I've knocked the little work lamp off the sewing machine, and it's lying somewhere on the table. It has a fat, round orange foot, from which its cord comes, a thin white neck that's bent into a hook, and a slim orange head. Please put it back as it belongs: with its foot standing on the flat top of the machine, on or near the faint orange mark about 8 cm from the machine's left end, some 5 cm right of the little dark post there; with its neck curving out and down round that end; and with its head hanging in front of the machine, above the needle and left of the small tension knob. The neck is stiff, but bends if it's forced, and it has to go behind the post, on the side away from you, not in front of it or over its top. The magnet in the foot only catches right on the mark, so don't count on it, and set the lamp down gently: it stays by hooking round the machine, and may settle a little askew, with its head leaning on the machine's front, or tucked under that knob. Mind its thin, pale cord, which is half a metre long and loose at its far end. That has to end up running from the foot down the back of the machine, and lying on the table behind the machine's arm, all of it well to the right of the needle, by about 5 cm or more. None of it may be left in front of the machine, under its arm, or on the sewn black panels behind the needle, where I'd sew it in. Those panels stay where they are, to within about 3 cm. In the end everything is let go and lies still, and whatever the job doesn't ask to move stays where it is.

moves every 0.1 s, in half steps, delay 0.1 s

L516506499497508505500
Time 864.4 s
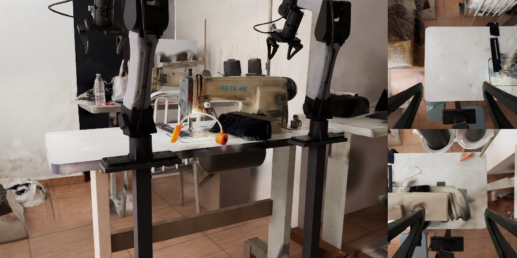C510 R593489604479587545588497548098 L429487525480589541589499546098

L530510498492516512500
L551514497490526520493
L562508494490532529493
L565510491488536532493
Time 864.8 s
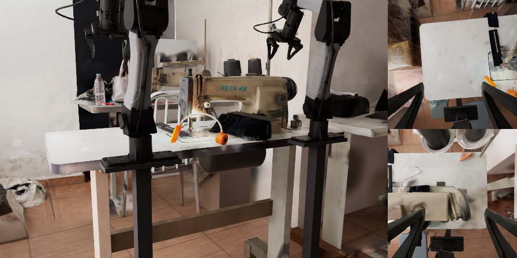C510 R593489604479587545588497548098 L435491526482591538593504536093

L562512489488538532500
L559516490487538534494
L556516491489538535500
L556516493492536534495
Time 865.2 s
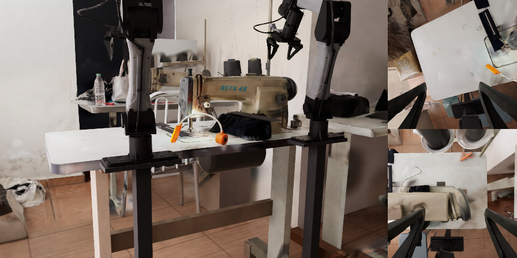C510 R593489604479587545588497548098 L449496524478591535597519512085

L551514493492534534500
L551514493492534532494
L551514493492532532500
L550516490493532530494
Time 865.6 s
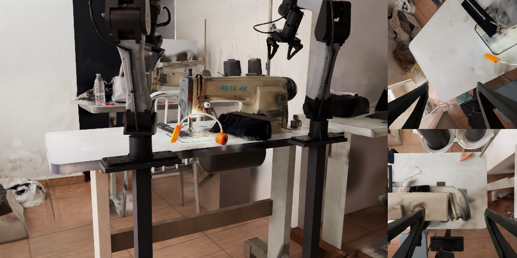C510 R593489604479587545588497548098 L462501523473590535593534485079

L551516493495530531500
L551520493495530531495
L552522495495530531500
L554524496493530530495
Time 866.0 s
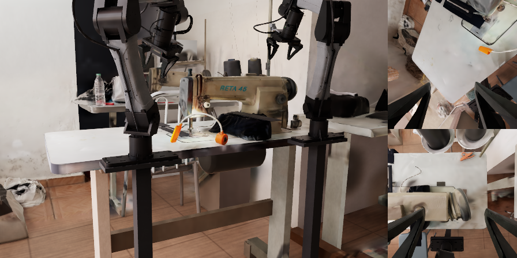C510 R593489604479587545588497548098 L473505520468588537581545462072

L555524497493532530500
L555526497495532531494
L556526495495534531500
L556526495496534529494
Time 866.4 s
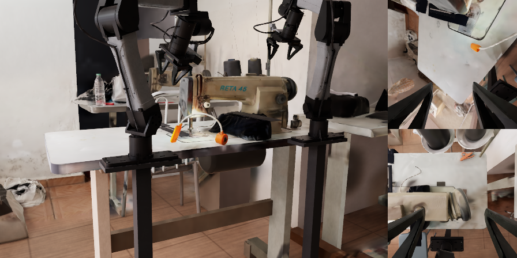C510 R593489604479587545588497548098 L484511518463585539562553443065

L559526494496534529500
L559528494498536530495
L562530494498536530500
L561532495499538529494
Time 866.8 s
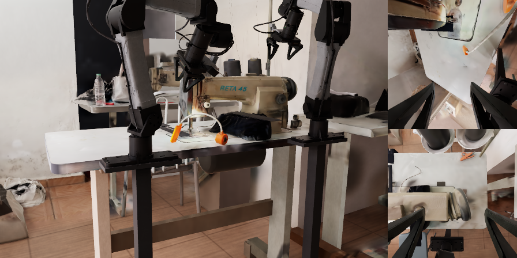C510 R593489604479587545588497548098 L495518515460581543540558428058

L563532496500540527500
L564534497500544527500
L564534497500546527500
L564536499499548529500
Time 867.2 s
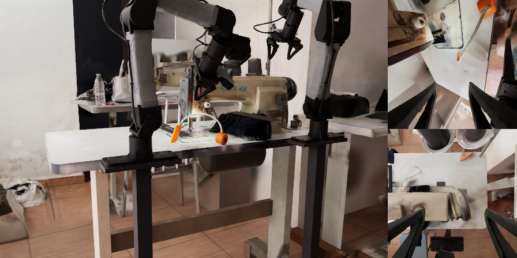C510 R593489604479587545588497548098 L507525512460576550513559420053

L563536501499548529500
L561540500499548529500
L559544499499550529500
L555548499498550530500
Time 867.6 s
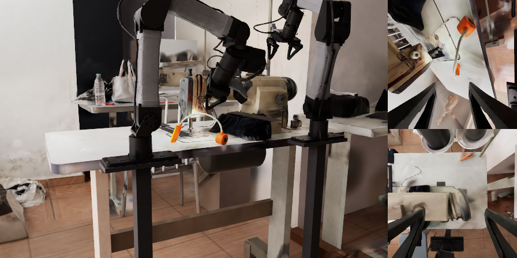C510 R593489604479587545588497548098 L515532511463574557490558419053

L552550500497552532500
L545552501497548532500
L534548499498544530500
L524540501497538528500
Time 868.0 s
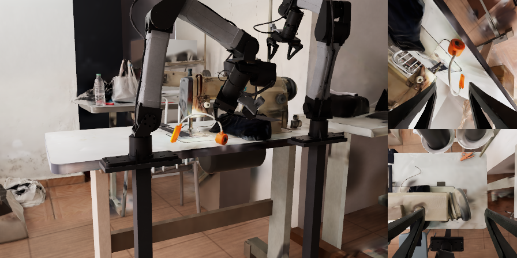C510 R593489604479587545588497548098 L523542511469571563465553423053

L517534502499532524500
L514528503499526520500
L511524501500522518500
L509520500499518515500
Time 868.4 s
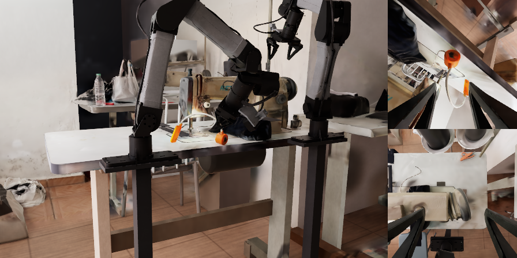C510 R593489604479587545588497548098 L525548511472570566450547428053

L509518500500516513500
L509518500501514512500
L509518500502514510500
L507518499502514510500
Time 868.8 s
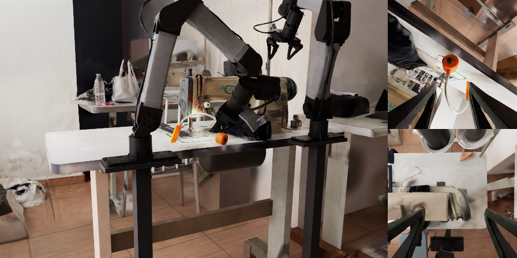C510 R593489604479587545588497548098 L526551511473570566443544430053

L504512500502510510500
L504506500503508508500
L504502500502506505500
L506500501503506504500
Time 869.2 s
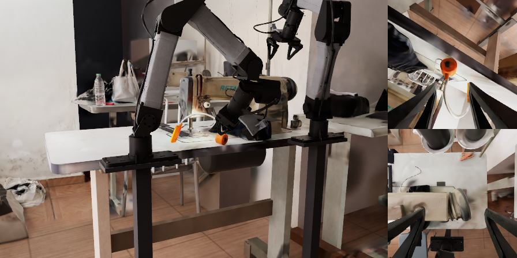C510 R593489604479587545588497548098 L526552510473570567440542432053

L506498501504504502500
L504500500
L504500502
hold
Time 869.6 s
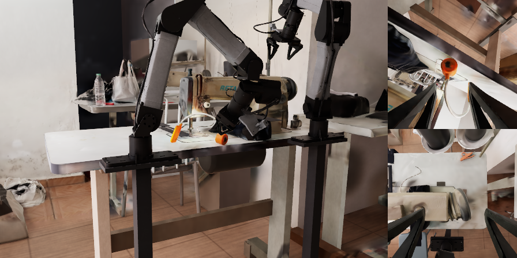C510 R593489604479587545588497548098 L526552510474569567439542433053

hold
hold
hold
hold
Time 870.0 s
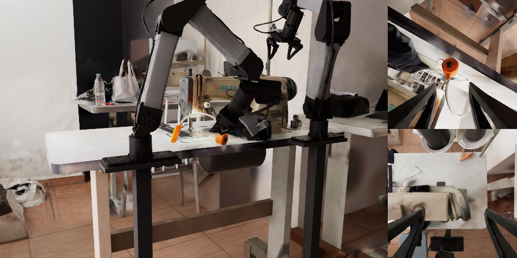C510 R593489604479587545588497548098 L526552511474568568438542434053

L500518518502502501500
L501530534505502503500
L492528532504502506500
L482524536503498508500
L483520536
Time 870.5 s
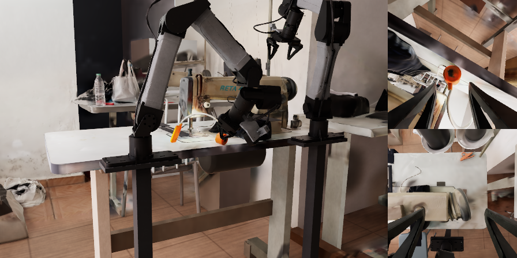C510 R593489604479587545588497548098 L528557513476567570437544436053

L484522535
L484516528
L484512523
L487510520
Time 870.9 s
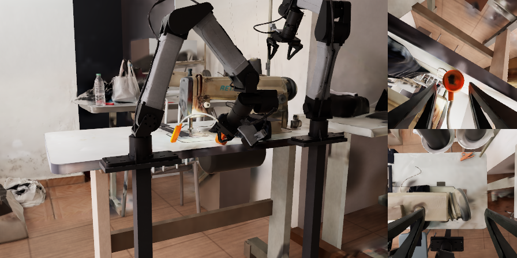C510 R593489604479587545588497548098 L527560517475566571436544437053

L485512520
L485512520
L485512520
L487512520
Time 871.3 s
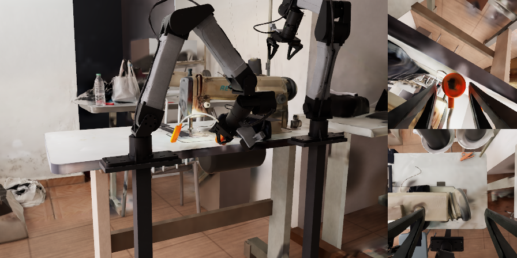C510 R593489604479587545588497548098 L526562519475566571436544437053

L486508518
L488504514
L490502511
L491500509
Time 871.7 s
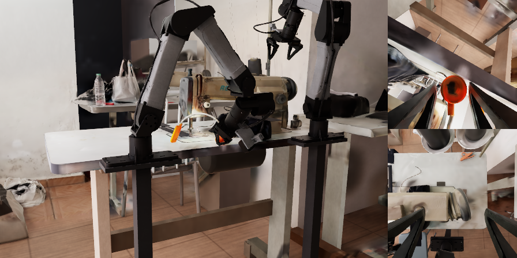C510 R593489604479587545588497548098 L525564521475566571436543437053

L491500509
L491500509500496500460
L495500506500498500460
L496500503500500500463
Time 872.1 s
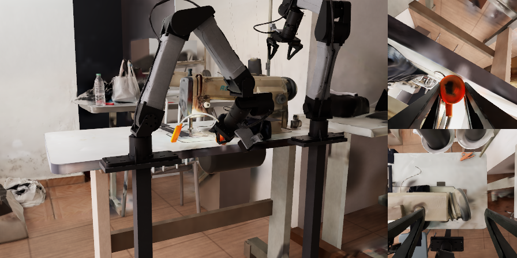C510 R593489604479587545588497548098 L525564522474566570436543436038

L499500502501500498463
L499498502501500498463
hold
hold
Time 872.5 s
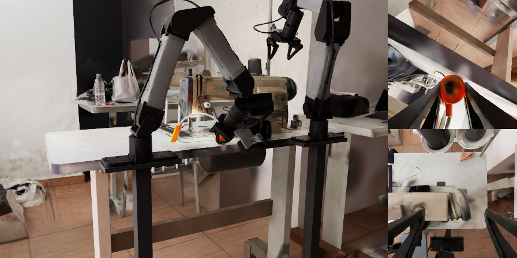C510 R593489604479587545588497548098 L525564522474566571436543437038

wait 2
L502470496497498496490
L504442493496498494490
L515404492496494478490
L539370498498490456490
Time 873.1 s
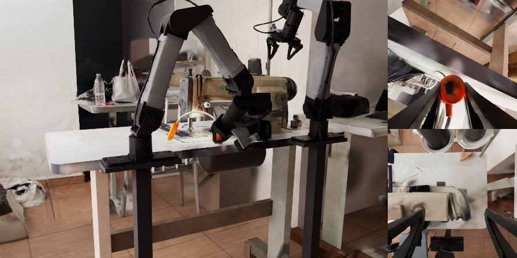C510 R593489604479587545588497548098 L521561520471567568434538435038

L550356499498484443490
L549358496496482437490
L543368491492482437490
L541372490491482439490
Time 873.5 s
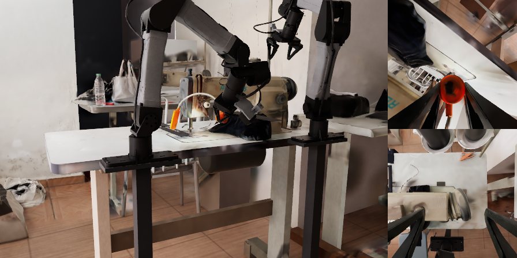C510 R593489604479587545588497548098 L526540519483575564450549429038

L538370488489482438490
L537368485490482436490
L533366483490482436490
L530364482488482435490
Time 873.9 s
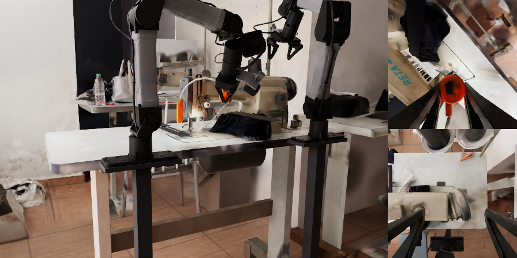C510 R593489604479587545588497548098 L528525518496581559467554423038

L526364480487482437490
L521364477487482437490
L517364475487484437490
L514364473486484435490
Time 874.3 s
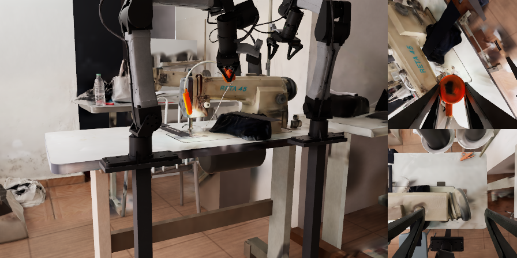C510 R593489604479587545588497548098 L531505515514583554491555417038

L507366472486484436490
L505368469486484436490
L501368467486484436490
L498368465485484438490
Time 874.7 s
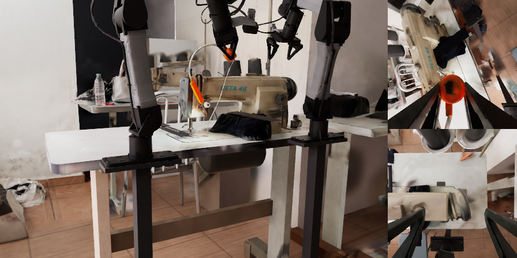C510 R593489604479587545588497548098 L531488513531580551512550414038

L493368465485486438490
L491368464485486438490
L491370461485486438490
L489368461483488437490
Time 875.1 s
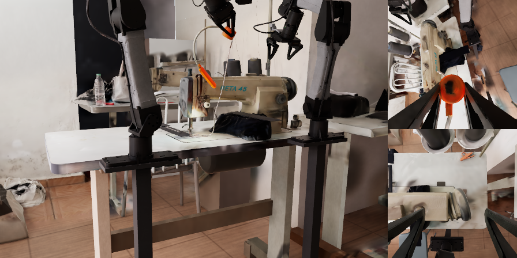C510 R593489604479587545588497548098 L530472511544574550529541414038

L492404467487492451490
L496438473491496469490
L502468479494500481490
L504472484497502485490
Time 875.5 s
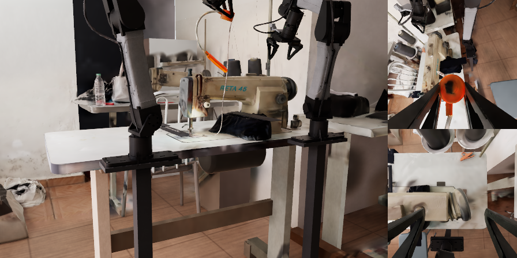C510 R593489604479587545588497548098 L528461509555567550541531414038

L504474484497504487490
L503474486497504487490
L502476487499502488490
L500484491499502493490
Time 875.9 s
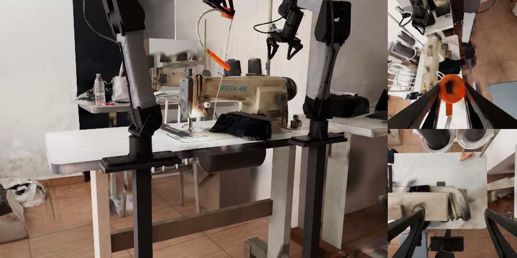C510 R593489604479587545588497548098 L529459508557566549542528414038

L500490496
L500492496
hold
hold
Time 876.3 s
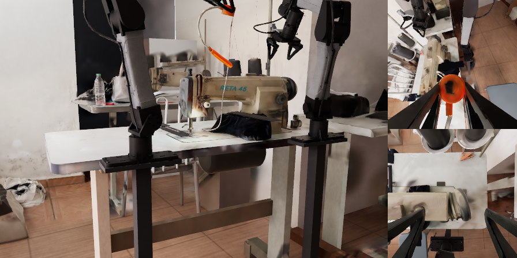C510 R593489604479587545588497548098 L529458507559565548542526413038

hold
hold
hold
hold
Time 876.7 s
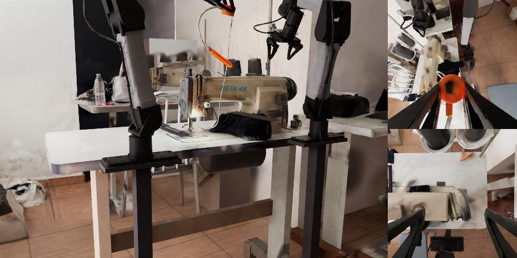C510 R593489604479587545588497548098 L529458507559565548542526413038

hold
hold
hold
hold
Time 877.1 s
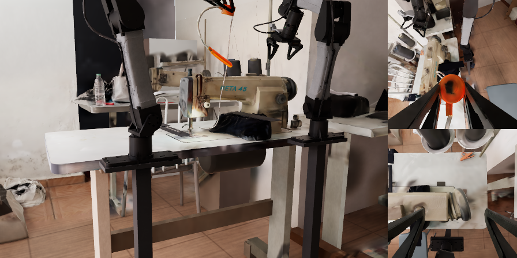C510 R593489604479587545588497548098 L529457507559564548542526413038

hold
hold
hold
hold
hold
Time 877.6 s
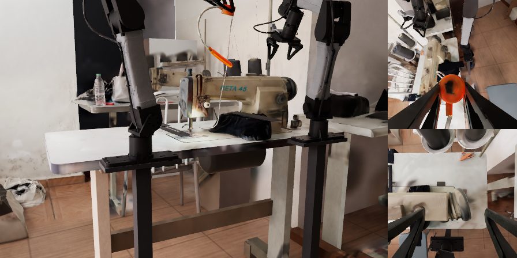C510 R593489604479587545588497548098 L529457507559564548542526413038

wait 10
L471510494498496504490
L446518488495492504490
L422518485497488505490
L411512490499484506490
L412512493501484507490
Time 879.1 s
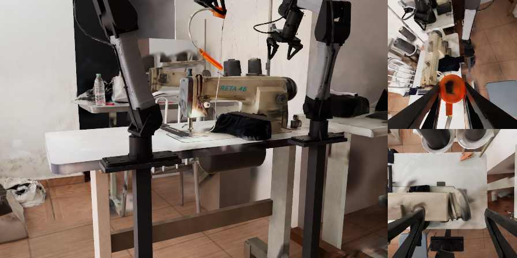C510 R593489604479587545588497548098 L520460505556566550545526415038

L442512499501488507490
L444510509504488509490
L435506521507486513490
L421504522510484516490
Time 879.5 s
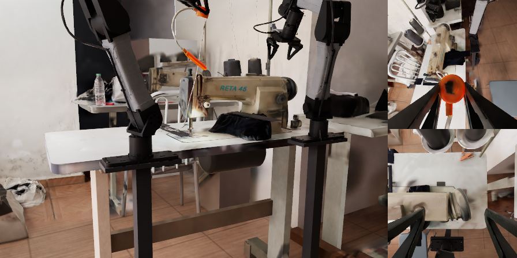C510 R593489604479587545588497548098 L508460505549566557553528420038

L446500513508494511490
L453490521512496511490
L451484533511496513490
L446478544515494514490
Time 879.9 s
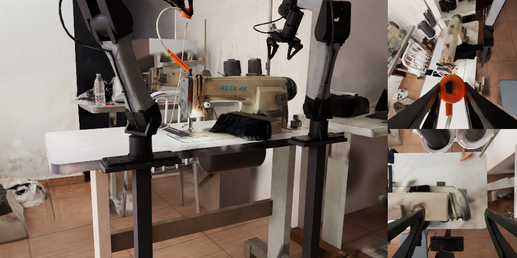C510 R593489604479587545588497548098 L496460509538565565561536429038

L465476529514502512490
L481478542513506509490
L484476562512506506490
L481474580514504507490
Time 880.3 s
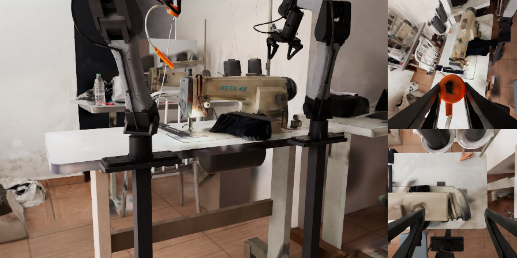C510 R593489604479587545588497548098 L487457517528562573564545437038

L492480559511508505490
L503486560508512502490
L507484569509512500490
L507482582510510498490
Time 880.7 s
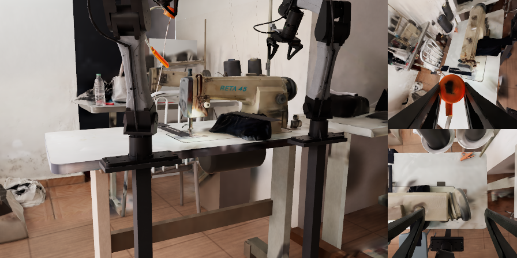C510 R593489604479587545588497548098 L485456527527562574562548438038

L507490564505510498490
L512492565505510498490
L514486570510510498490
L515484584510510498490
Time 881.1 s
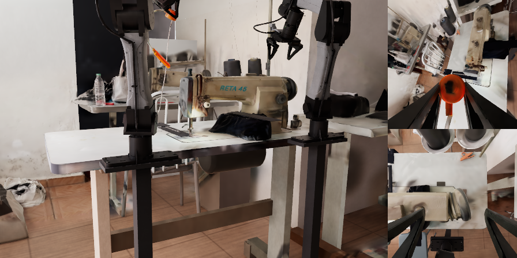C510 R593489604479587545588497548098 L485457539529560575561549438038

L512492565505508498490
L517494567507508499490
L522488572510508498490
L528488582510510498490
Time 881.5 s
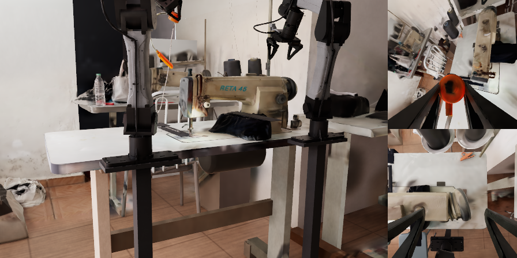C510 R593489604479587545588497548098 L487457551530558576560551438038

L523496564505508498490
L537498559506510496490
L552490561511512497490
L564488569512514495490
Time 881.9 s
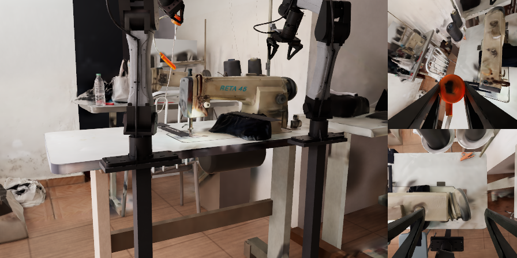C510 R593489604479587545588497548098 L490458562531555577559552438038

L549498554505510496490
L550502551503508495490
L559496551506508492490
L574494556509510491490
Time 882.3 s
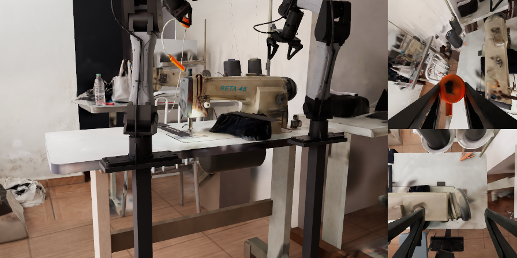C510 R593489604479587545588497548098 L497458571536553577556554437038

L556500544505508494490
L556506544504506493490
L560502549506506492490
L575500552509508491490
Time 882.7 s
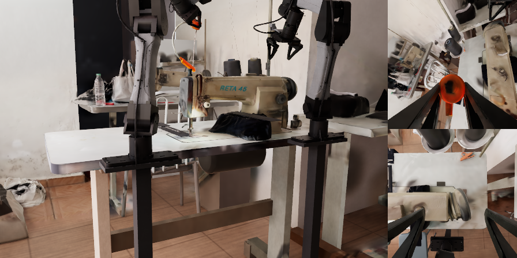C510 R593489604479587545588497548098 L506460578542549576554554436038

L558506541505506494490
L556516540503504495490
L560516545505506496490
L571518550507508495490
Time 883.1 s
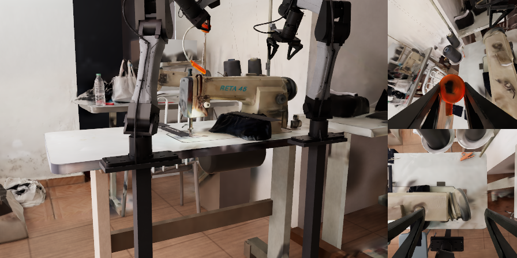C510 R593489604479587545588497548098 L516462585546546576552555435038

L569538549501510498490
L561554547497510501490
L550548539497508501490
L531554527495512504490
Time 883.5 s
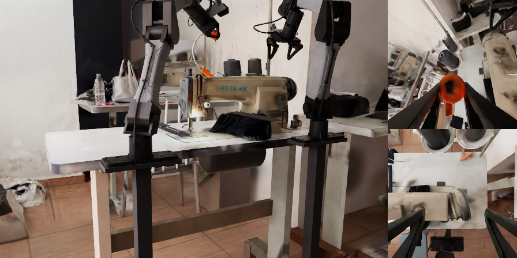C510 R593489604479587545588497548098 L525470592549546574549555432038

L515562519491516509490
L510550512494514508490
L487556500487516511490
L456558489484514514490
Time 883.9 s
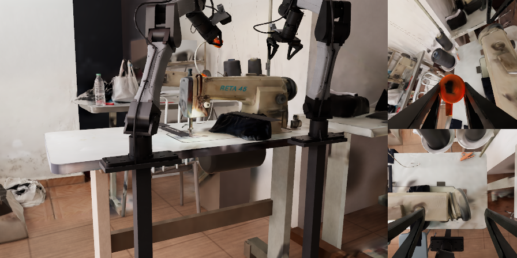C510 R593489604479587545588497548098 L527476594551551569544554428038

L444554487484514514490
L433536477488512514490
L433510463491514513490
L429498450493514514490
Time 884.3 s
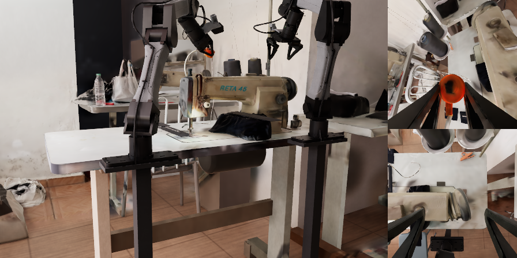C510 R593489604479587545588497548098 L517487592548564561537548421038

L452476462503512508490
L452468457504512506490
L450480445495514506490
L437492438489512508490
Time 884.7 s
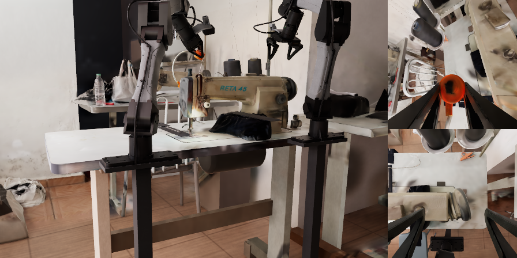C510 R593489604479587545588497548098 L507488586544571555532545417038

L453484460497510505490
L463482449494510499490
L467488433484510496490
L470488435483510494490
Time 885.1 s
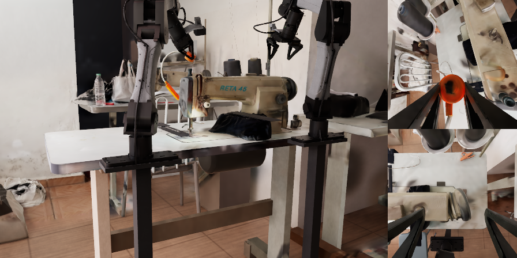C510 R593489604479587545588497548098 L497491577542579544528535411038

L484484444484506487490
L501480449483504480490
L514478451482502475490
L522474457482500470490
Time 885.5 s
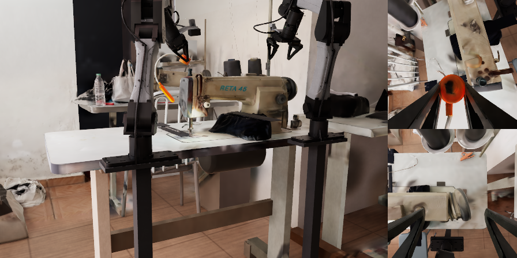C510 R593489604479587545588497548098 L494492570544583534528523407038

L529476465481498468490
L533480470480496465490
L536486478483496464490
L536492483482496466490
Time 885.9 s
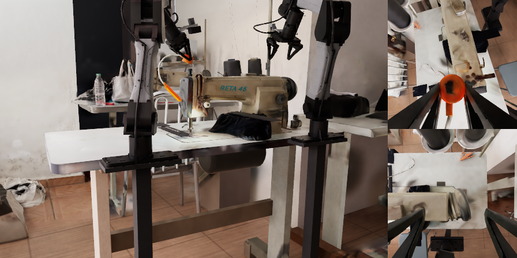C510 R593489604479587545588497548098 L497492566553581526531510405038

L531488487486498470490
L529484488489500474490
L528486490490500475490
L529492492492502476490
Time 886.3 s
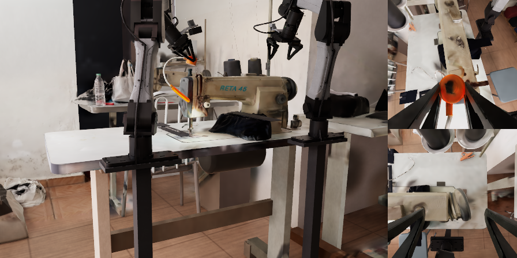C510 R593489604479587545588497548098 L500493565560577521533500406038

L529494492492502476490
L528488490493502478490
L523482487494502481490
L517478489497502485490
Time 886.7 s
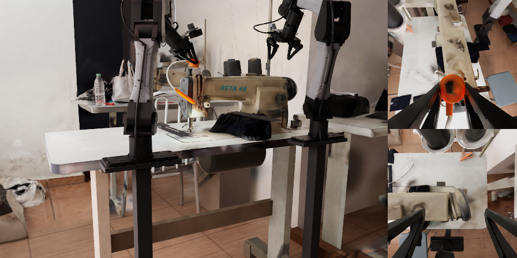C510 R593489604479587545588497548098 L502495566564574519533495406038

L514478489498502486490
L512480490499502488490
L512480490499502488490
L512480490499502488490
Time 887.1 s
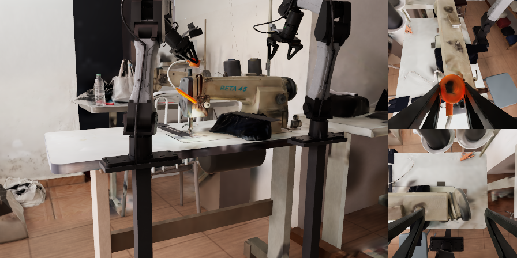C510 R593489604479587545588497548098 L503494565566573518533493406038

L509482491500502491490
L506486492501502494490
L504490493
L502496496
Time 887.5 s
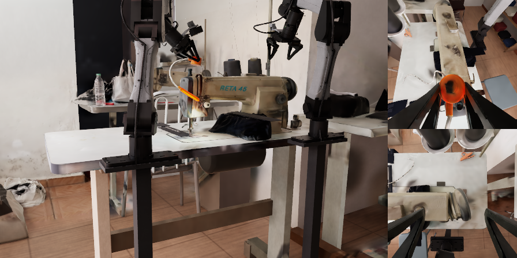C510 R593489604479587545588497548098 L504492565569570518532492406038

hold
L500504500
L499506502
L499506502
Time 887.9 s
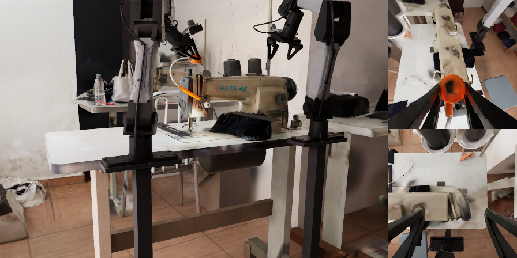C510 R593489604479587545588497548098 L504492564570570518532492405038

L497504501
L499504502
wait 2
L504510502501502498490
L508518502502506496490
L513522500503508495490
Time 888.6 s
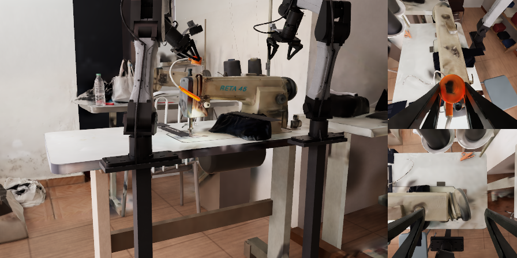C510 R593489604479587545588497548098 L504493564570570517532491406038

L516516499505512491490
L517512498507512490490
L520506497509514491490
L521506495509514491490
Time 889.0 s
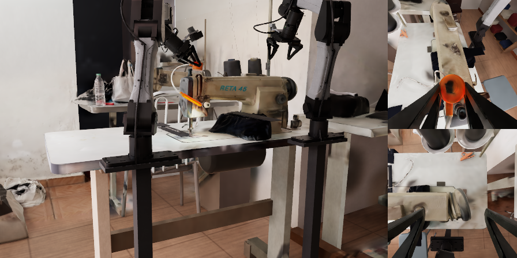C510 R593489604479587545588497548098 L505498565572568515529490405038

L522502493509514491490
L524502492509514491490
L524500492509514491490
L522498493508512493490
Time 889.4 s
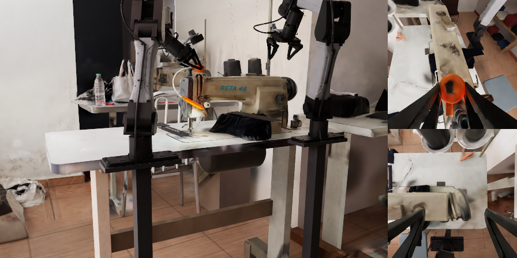C510 R593489604479587545588497548098 L507500565575565512525490404038

L522496493508512493490
L516494495507510495490
L514494494507508495490
L512494495506506496490
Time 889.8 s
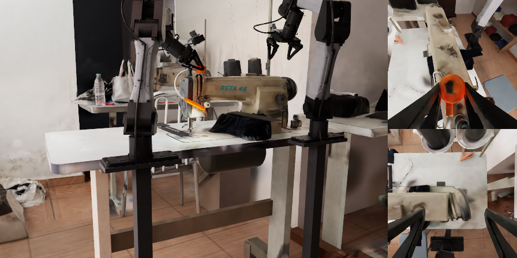C510 R593489604479587545588497548098 L508501565577563511522491403038

L512494495505506498490
L511492497506506496490
L511490497506506496490
L508494497505504498490
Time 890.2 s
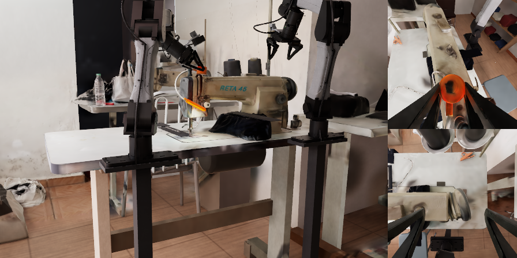C510 R593489604479587545588497548098 L509501564577563511521491403038

L505500498
L504504497
L502508496
L501510498
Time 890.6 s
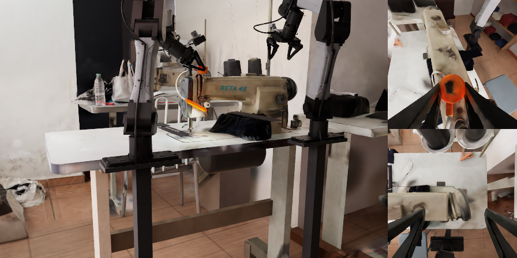C510 R593489604479587545588497548098 L509501564577562511520493402038

L501510498
L498510499
L498510499
L497508501
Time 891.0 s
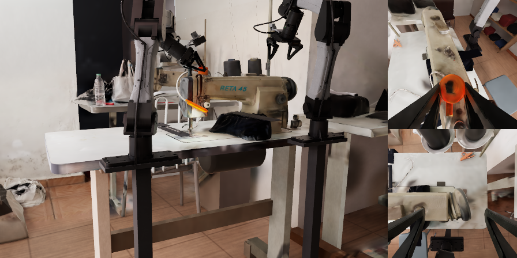C510 R593489604479587545588497548098 L510502564578562511519493402038

L497506501
L497506501
L497506501
L499504502
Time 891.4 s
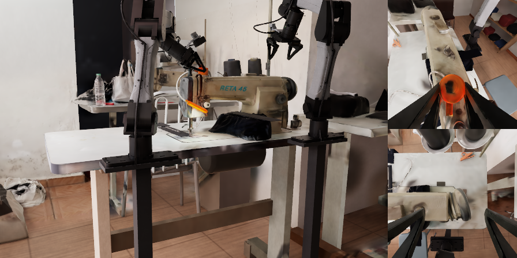C510 R593489604479587545588497548098 L510502564578562510519493402038

L496502503
L499502502
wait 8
L499502502
L499504502
L499506502
L500508500
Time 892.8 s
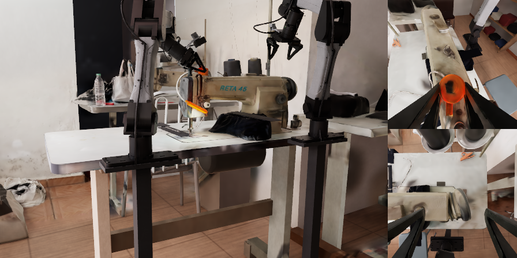C510 R593489604479587545588497548098 L510503564578562511519493402038

L498508499
L498508499
L498508499
L498508499
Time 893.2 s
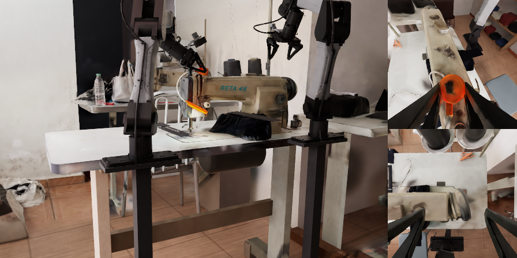C510 R593489604479587545588497548098 L510503564578562511519494402038

L498508499
L498508499
L498508499
L497508501
L497508501
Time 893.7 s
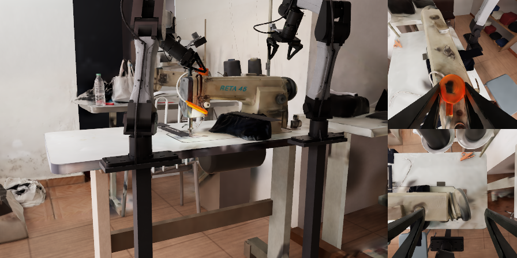C510 R593489604479587545588497548098 L510503564578562511519495402038

L497506501
L497506501
L497506501
L500506500
L500506500
L500506500
L500506500
L500506500
L500506500
L500506500
L500506500
L500506500
L500506500
L500506500
L500506500
L500506500
L500504500498500499515
L500504500498500499515
L500504500498500499513
L501492503
L502486501
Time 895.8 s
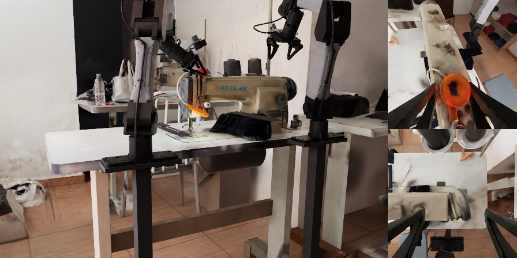C510 R593489604479587545588497548098 L510505563577563510519491402051

L502486501
L502486501
L502486501
L502486501
L502486501
L501486503
L502488501
L502488501
L502488501
L502488501
L502488501
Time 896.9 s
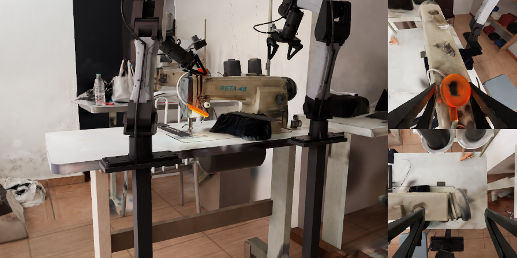C510 R593489604479587545588497548098 L510505564577563510519491402051

L500490500
L500492500
L500494500
L501496498
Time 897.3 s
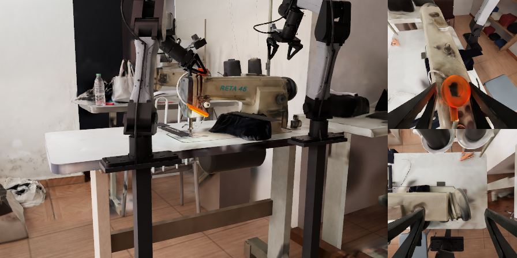C510 R593489604479587545588497548098 L510504564578562510519492402051

hold
hold
hold
hold
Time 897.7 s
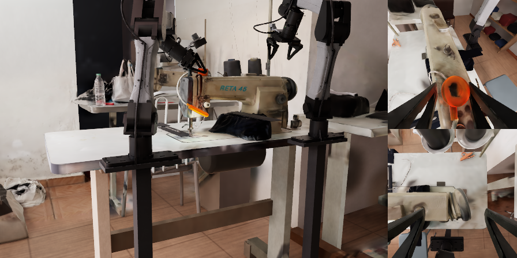C510 R593489604479587545588497548098 L510503564578562511519493402051

hold
hold
L481490497499500502513
L464478495499500502513
L441460497504498500507
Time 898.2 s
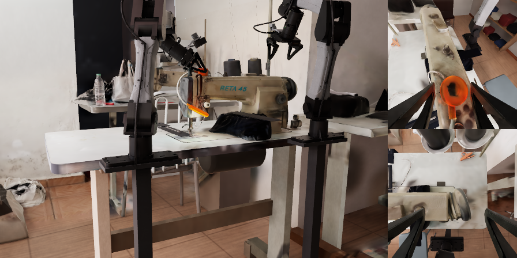C510 R593489604479587545588497548098 L510502563578562510519492402061

L424454504509494500500
L416454502513490502500
L416450502514488503500
L444468500512492504500
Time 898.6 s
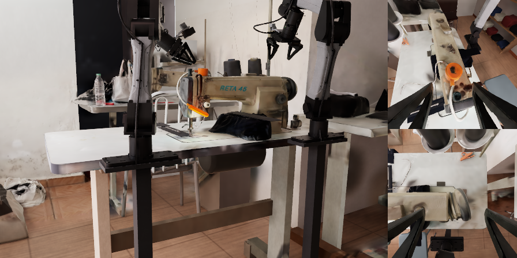C510 R593489604479587545588497548098 L498494562577562516524495403065

L470480501510498503500
L492496498
L494504499
L496504500
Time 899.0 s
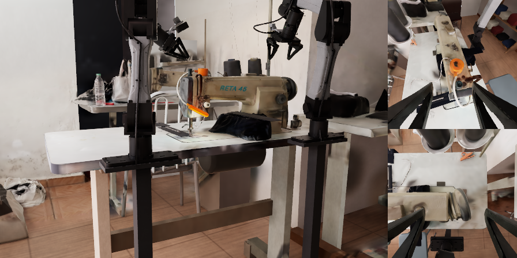C510 R593489604479587545588497548098 L493490562576562521526500404065

L496504500
L495504502
L495506502
L496506503
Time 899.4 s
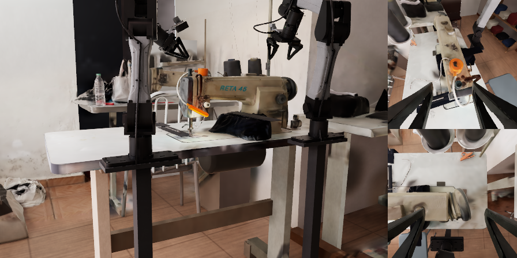C510 R593489604479587545588497548098 L493490561576562520526500403065

L498506504
L499506502
L498506504
L499508502
L499506502
L499506502
L499506502
L499506502
L499506502
L499506502
L499506502
L499504502
hold
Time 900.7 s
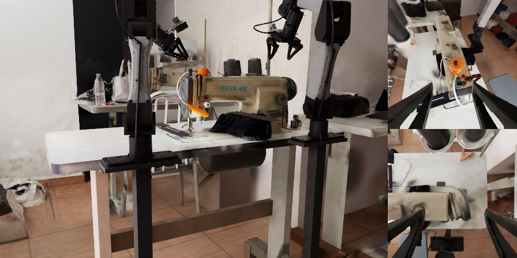C510 R593489604479587545588497548098 L493490561576562520526500403065

hold
hold
hold
hold
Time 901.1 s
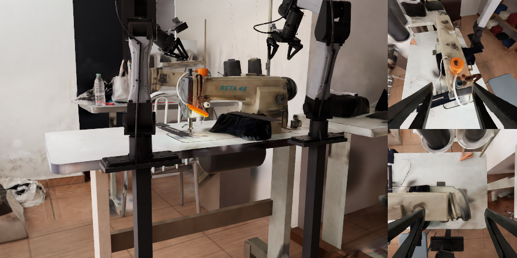C510 R593489604479587545588497548098 L493490562576562520526499403065

hold
hold
hold
hold
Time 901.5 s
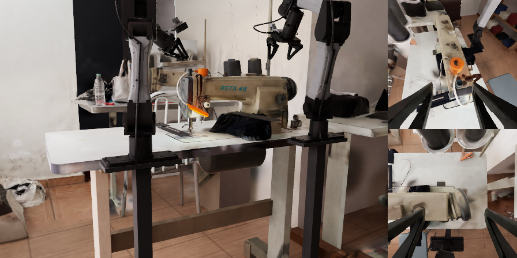C510 R593489604479587545588497548098 L493490562576562520526499403065

hold
hold
hold
hold
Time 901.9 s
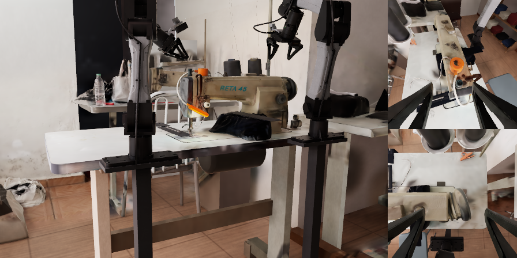C510 R593489604479587545588497548098 L493490562576562520526499403065

hold
hold
hold
hold
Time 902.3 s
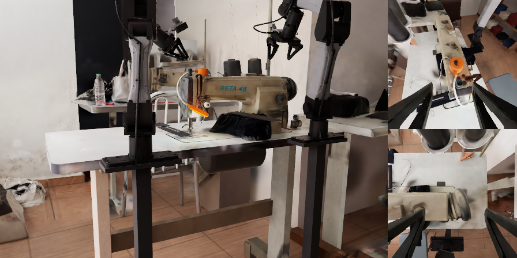C510 R593489604479587545588497548098 L493490562576562520526499403065

done
